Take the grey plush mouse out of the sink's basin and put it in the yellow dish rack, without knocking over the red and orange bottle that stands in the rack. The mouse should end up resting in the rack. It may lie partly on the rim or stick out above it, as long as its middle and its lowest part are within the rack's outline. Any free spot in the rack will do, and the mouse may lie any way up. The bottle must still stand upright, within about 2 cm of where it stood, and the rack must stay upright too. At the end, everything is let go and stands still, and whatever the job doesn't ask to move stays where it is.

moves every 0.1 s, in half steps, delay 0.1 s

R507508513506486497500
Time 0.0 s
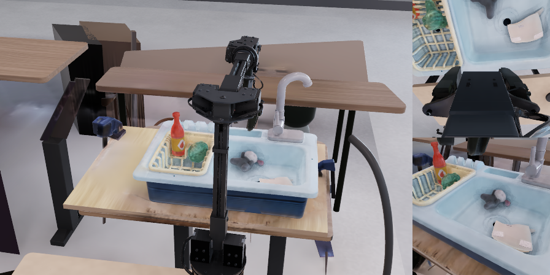C529 R516620484487598483405493531056

R513518530513472495500
R521536545513472495500
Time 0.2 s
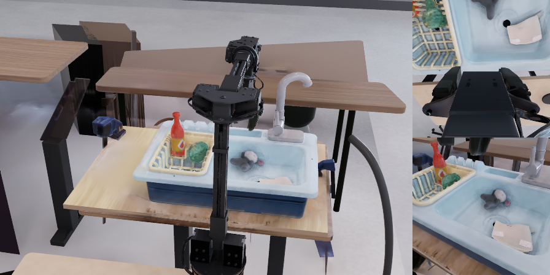C529 R516620484488598483404493528056

R524548553511474495500
R526552553508478497500
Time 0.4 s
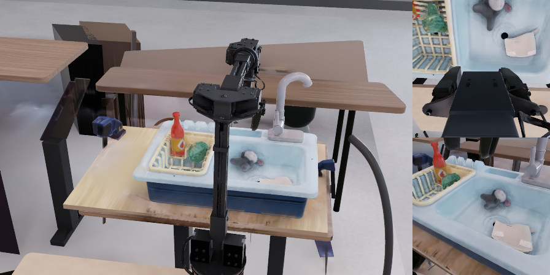C529 R518623489492599488401494514056

R523558549508480497500
R520560542509482495500
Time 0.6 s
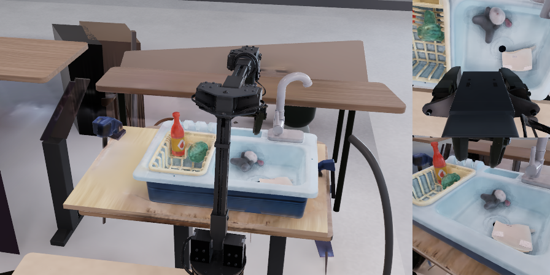C529 R520627492494599489400494507056

R520558534506484497500
R517548530506486499500
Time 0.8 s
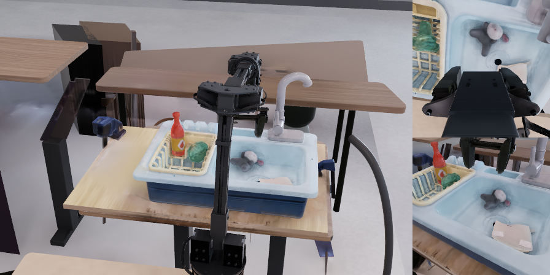C529 R522633498497600494400496498056

R512544519506488497500
R509540511504490496500
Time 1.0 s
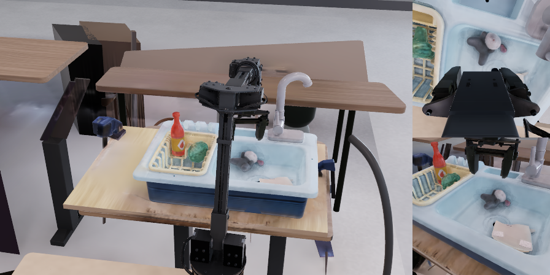C529 R523637500498600496400497493056

R507534507504490498500
R505530507504492498500
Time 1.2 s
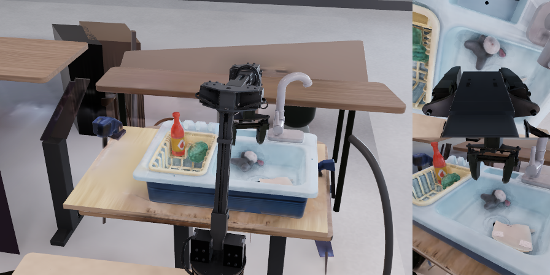C529 R523640501499600498401499489056

R504526504502494498500
R506524505502494500500
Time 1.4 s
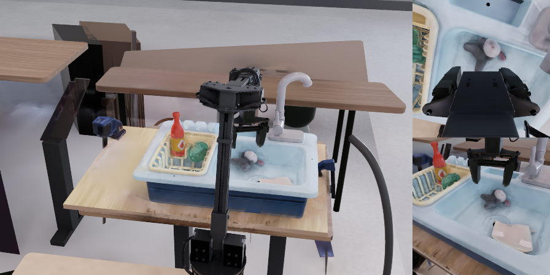C529 R523642501499600499401499487056

R505524507502494500500
R505524507502494498500
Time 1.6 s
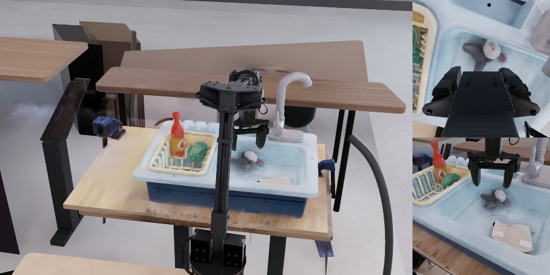C529 R524643501500600499401500484056

R506522505502494498500
R504518502
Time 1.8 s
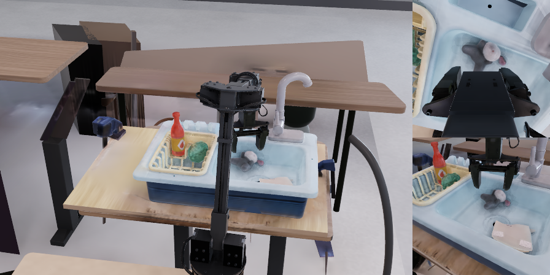C529 R524644502500600500402500482056

R504512502
R504510504
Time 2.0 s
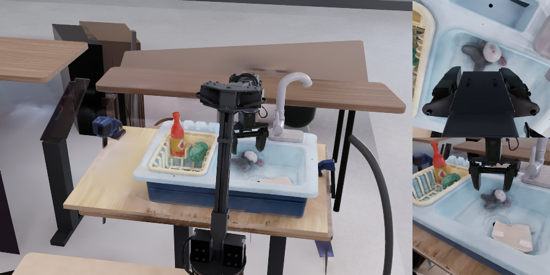C529 R524645501500600500402500481056

R504508504
R504510504
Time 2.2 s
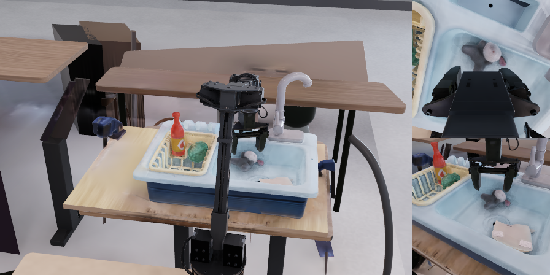C529 R524645502500600500402500481056

R504508502
R502504502
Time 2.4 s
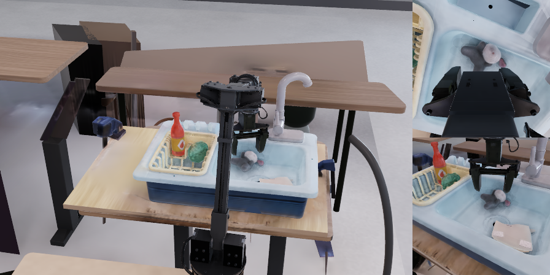C529 R524646502500600500402500481056

hold
hold
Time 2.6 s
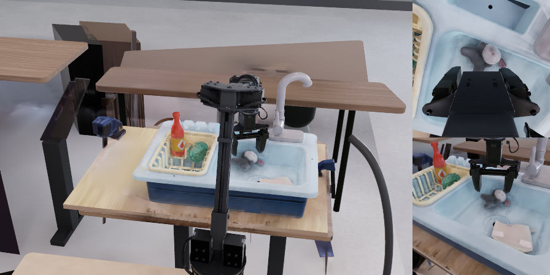C529 R524646502500600500402500481056

hold
R504514500
R508526499
R506540497
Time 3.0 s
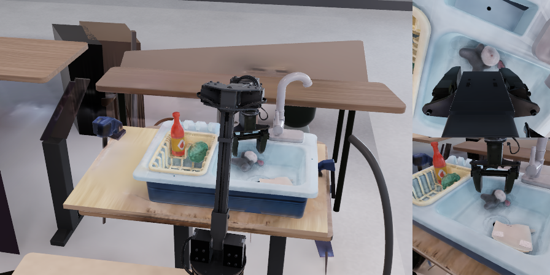C529 R525648502500600501402501481056

R502546498
R500540496
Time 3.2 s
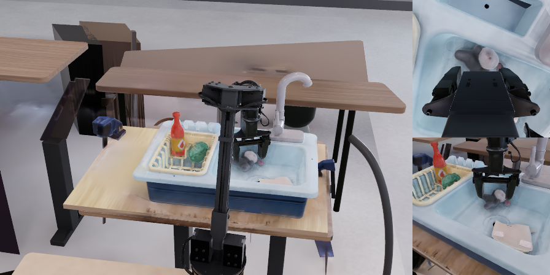C529 R525652502501600501402501481056

R500532496
R500520500
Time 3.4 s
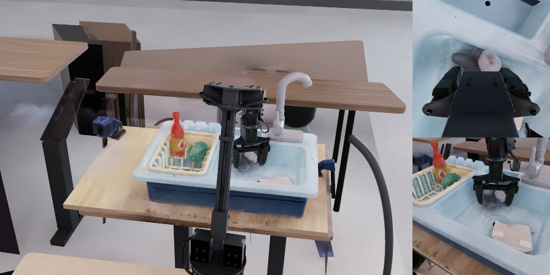C529 R525655502500600501402501481056

R500512500
R498506500500500500460
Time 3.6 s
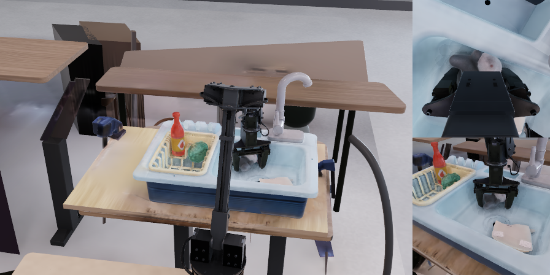C529 R525658502500600501402501481056

R498502498500500502460
R500500500502502502460
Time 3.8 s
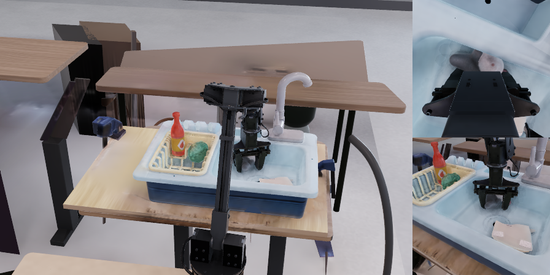C529 R525658502500600500402500481043

R500498502502502500474
R500500502500500500474
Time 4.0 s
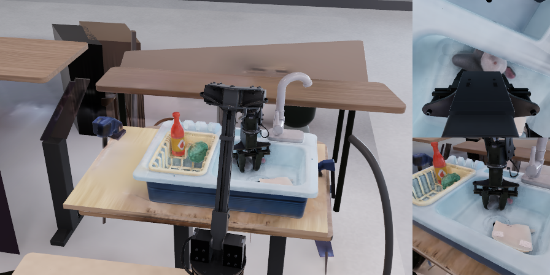C529 R525658502500600500402500480027

R500500502500502500474
R500492496
R499484492
R497462490
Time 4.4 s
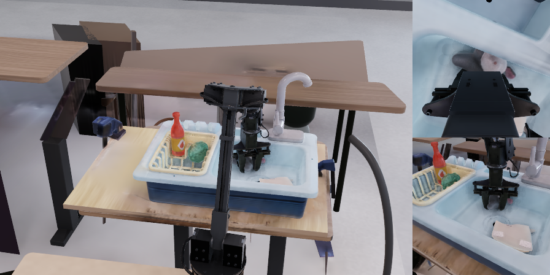C529 R525658502500600500402500480027

R495444487
R493418487
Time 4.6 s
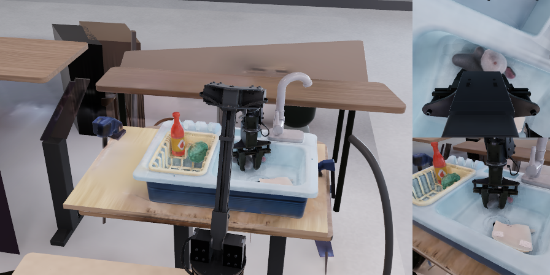C529 R525656501500600500402500481027

R491404489
R483406492
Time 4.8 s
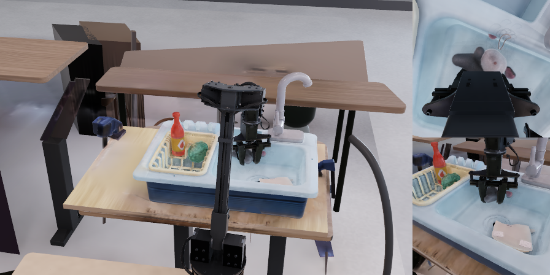C529 R525649498500600498402499481027

R471418491
R479452494
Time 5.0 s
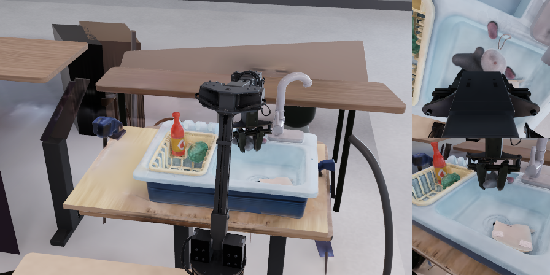C529 R524641497500600499402500482027

R486476500
R492490499
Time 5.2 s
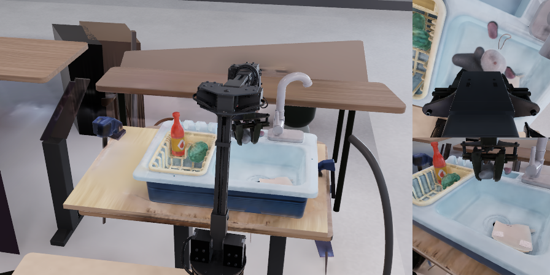C529 R523637497500600500402500482027

R492494497
R492492499
R492492499
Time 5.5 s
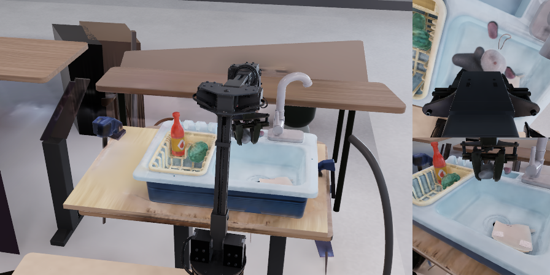C529 R523637497500600500402500482027

R496492500
R498496500
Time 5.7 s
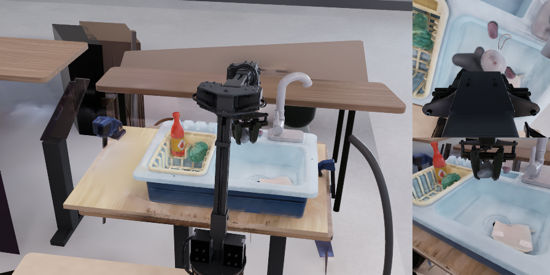C529 R522637497500600499402500482027

hold
hold
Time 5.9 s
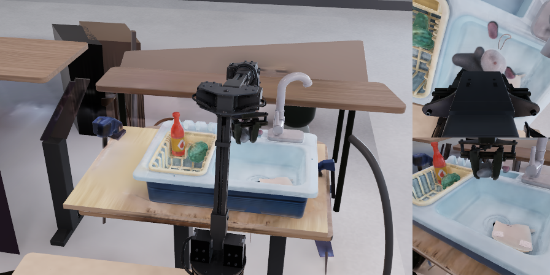C529 R522636497500600499402500482027

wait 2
R485500494500502500490
R467498490
R445500484500502500490
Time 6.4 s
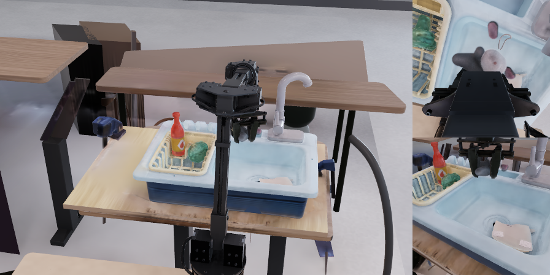C529 R520635497500600501401500484027

R432506479
R430506480500500500490
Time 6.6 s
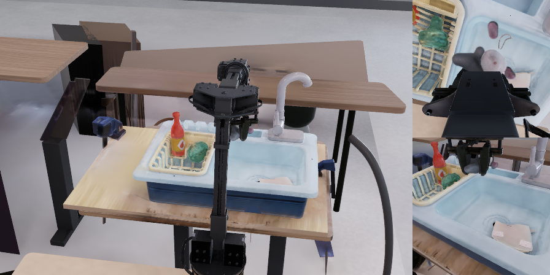C529 R515635495500600500401500486027

R428504480
R428504480502500500490
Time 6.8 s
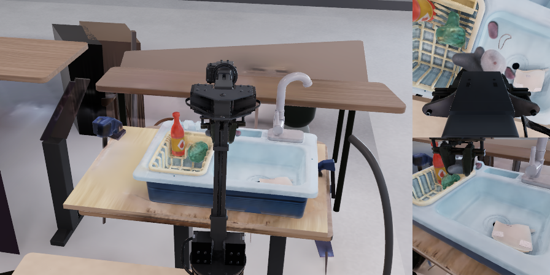C529 R507635493500600499401500487027

R427504482
R451506489502498500490
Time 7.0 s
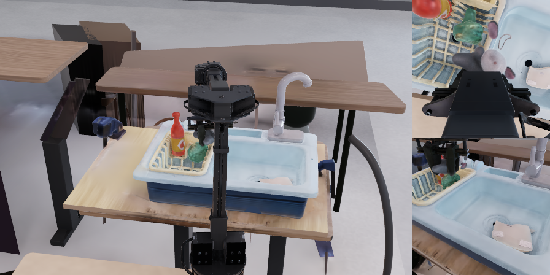C529 R500634491500600499401499488027

R453522489502500500490
R447538488
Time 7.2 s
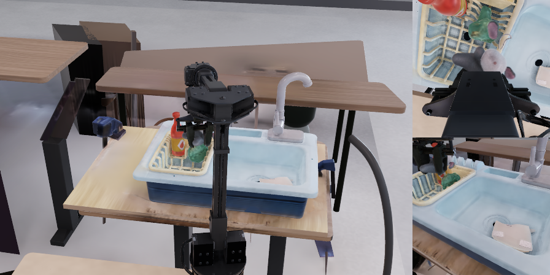C529 R495635490500600499401499489027

R439542483500500498490
R461528490
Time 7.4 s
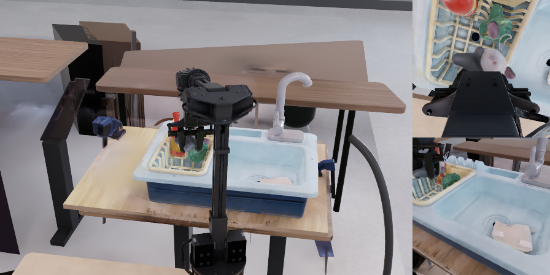C529 R490638489500600500400500491027

R484536496
R498546502
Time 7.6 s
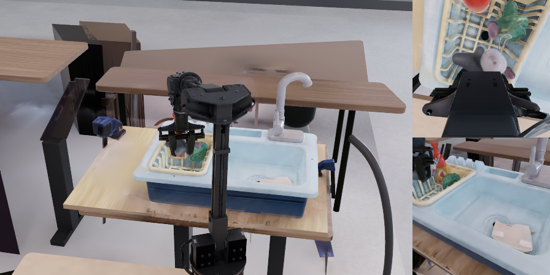C529 R486639488500600501401500490027

R502550498
R502544498
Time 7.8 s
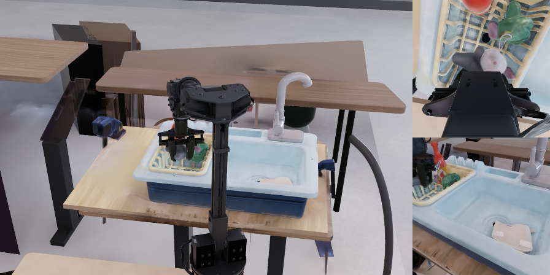C529 R486643488500600502401500490027

R500536498
R500530498
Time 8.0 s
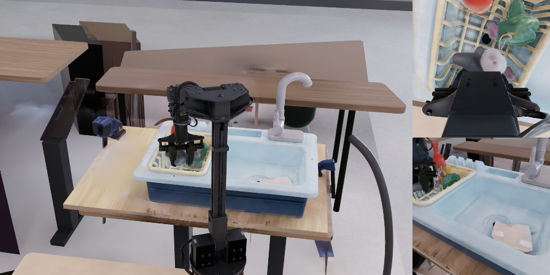C529 R486646488500600501401500490027

R500526500
R502526500
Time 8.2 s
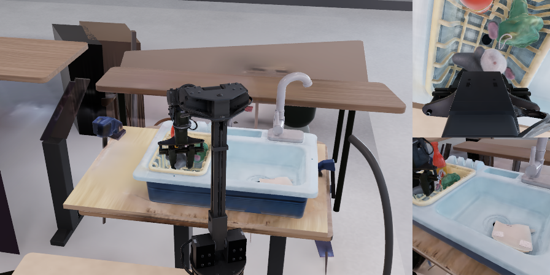C529 R486648488500600501401500490026

R500526500
R502526500
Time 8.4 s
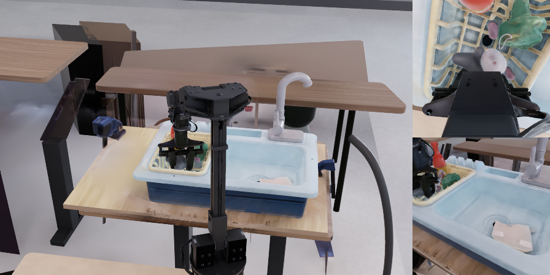C529 R486649488500600501401500490026

R502524498
R502518498
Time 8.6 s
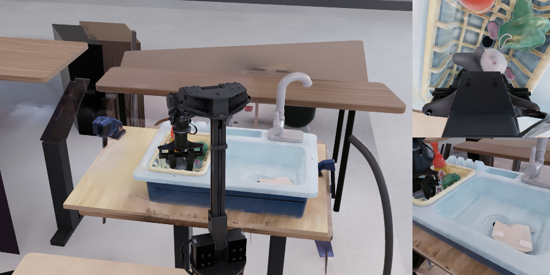C529 R486651488500600501401500490026

R502512500
R502510500
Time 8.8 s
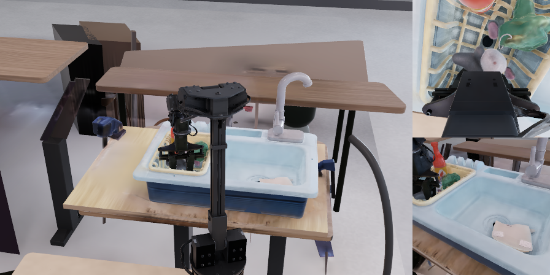C529 R486651488500600501401500490026

R502510500
R502510500
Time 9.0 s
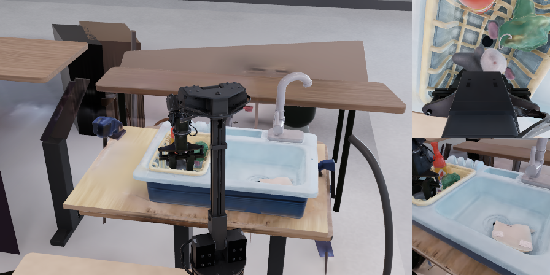C529 R486652488500600501401500490026

R500506498
hold
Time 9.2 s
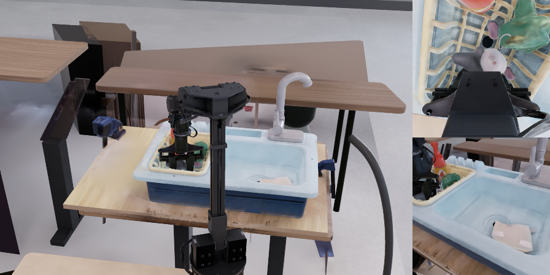C529 R486652488500600501401500490026

hold
hold
R500502500500502502531
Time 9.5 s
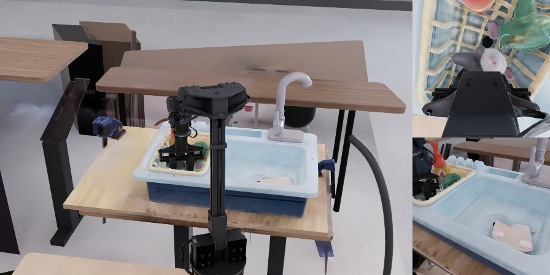C529 R486653488500600501401500490026

R500500500500500500531
R500500500500500500524
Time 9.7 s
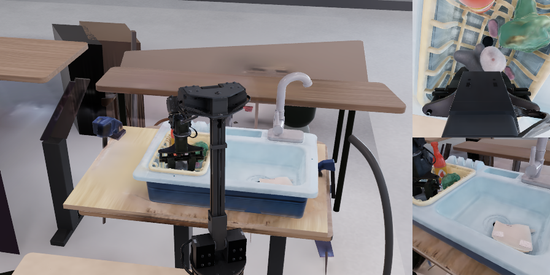C529 R486653488500600501401500490041

R500500500500500500506
hold
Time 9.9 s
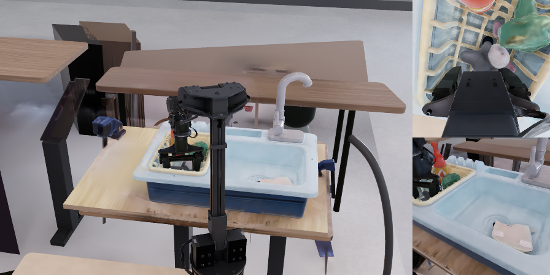C529 R486653488500600501401500490055

hold
hold
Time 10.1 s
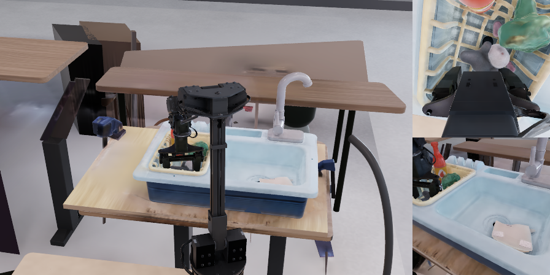C529 R486653488500600501401500490055

R500490500
R500480500
R500454500
R500434498
R498410500
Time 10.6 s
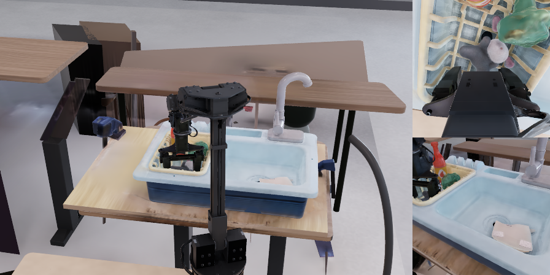C529 R486650487501600498401501490055

R497400494
R494412481
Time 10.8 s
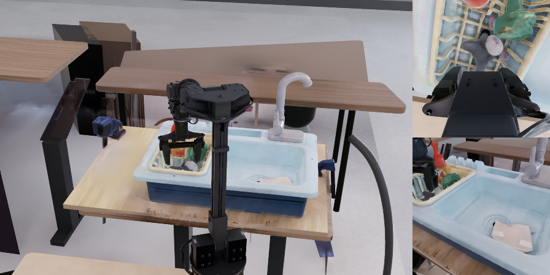C529 R487644487501600498401501490055

R491426471
R494456479
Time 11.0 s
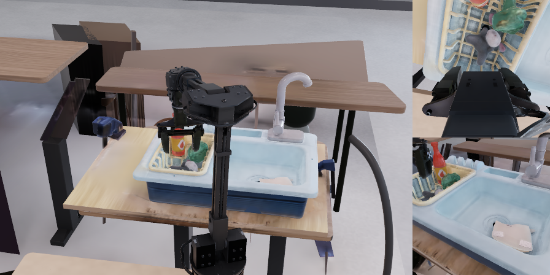C529 R486634484501600499400501491055

R497478494
R498490498
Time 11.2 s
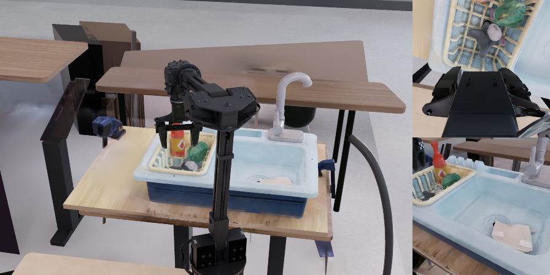C529 R486630483501600500400501490055

R498492498
R498492498
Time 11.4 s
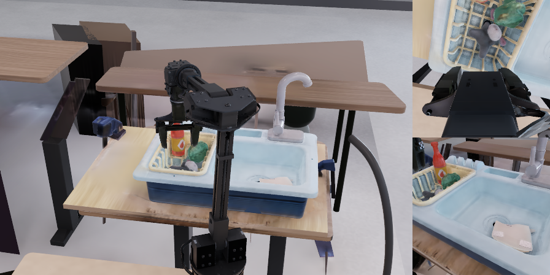C529 R485630483501600500401501490055

R500494498
R500496500
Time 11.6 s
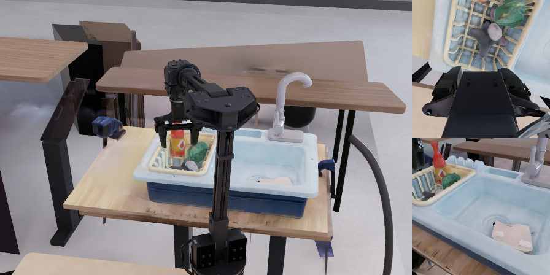C529 R485630483501600500401501490055

hold
hold
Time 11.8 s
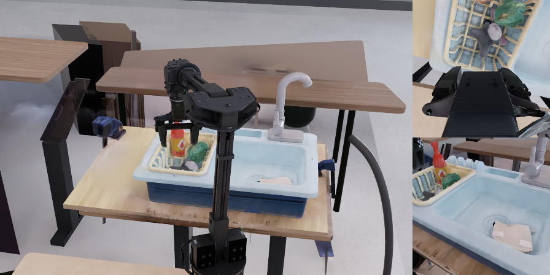C529 R485630483501600500401501490055

hold
hold
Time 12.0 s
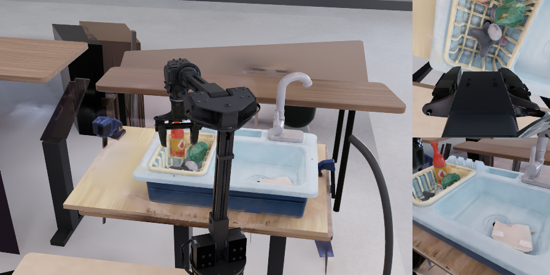C529 R485630483501600500401501490055

hold
hold
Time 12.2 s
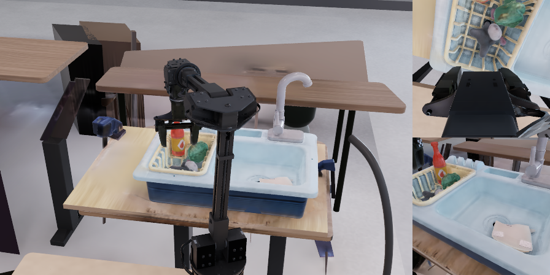C529 R485630483501600500401501490055

hold
hold
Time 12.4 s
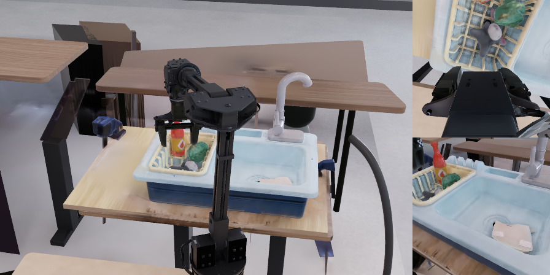C529 R485630483501600500401501490055

hold
hold
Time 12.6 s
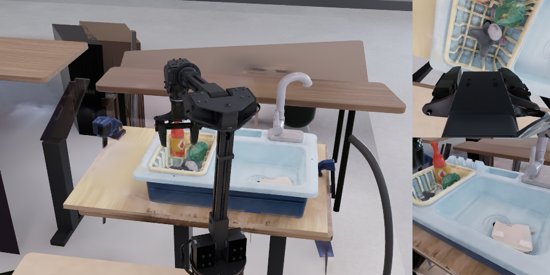C529 R485630483501600500401501490055

hold
hold
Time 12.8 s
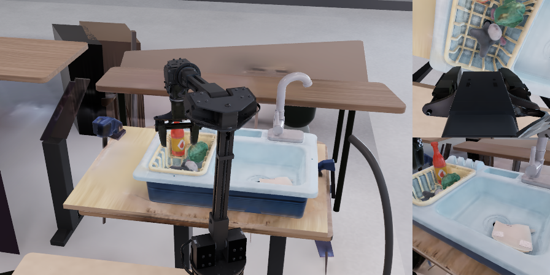C529 R485630483501600500401501490055

hold
hold
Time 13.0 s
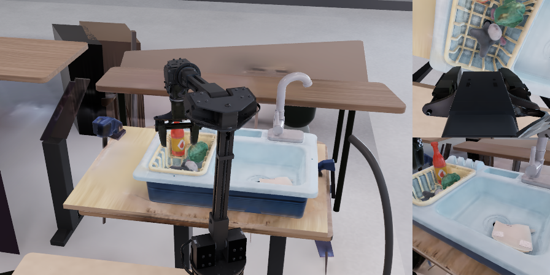C529 R485630483501600500401501490055

done
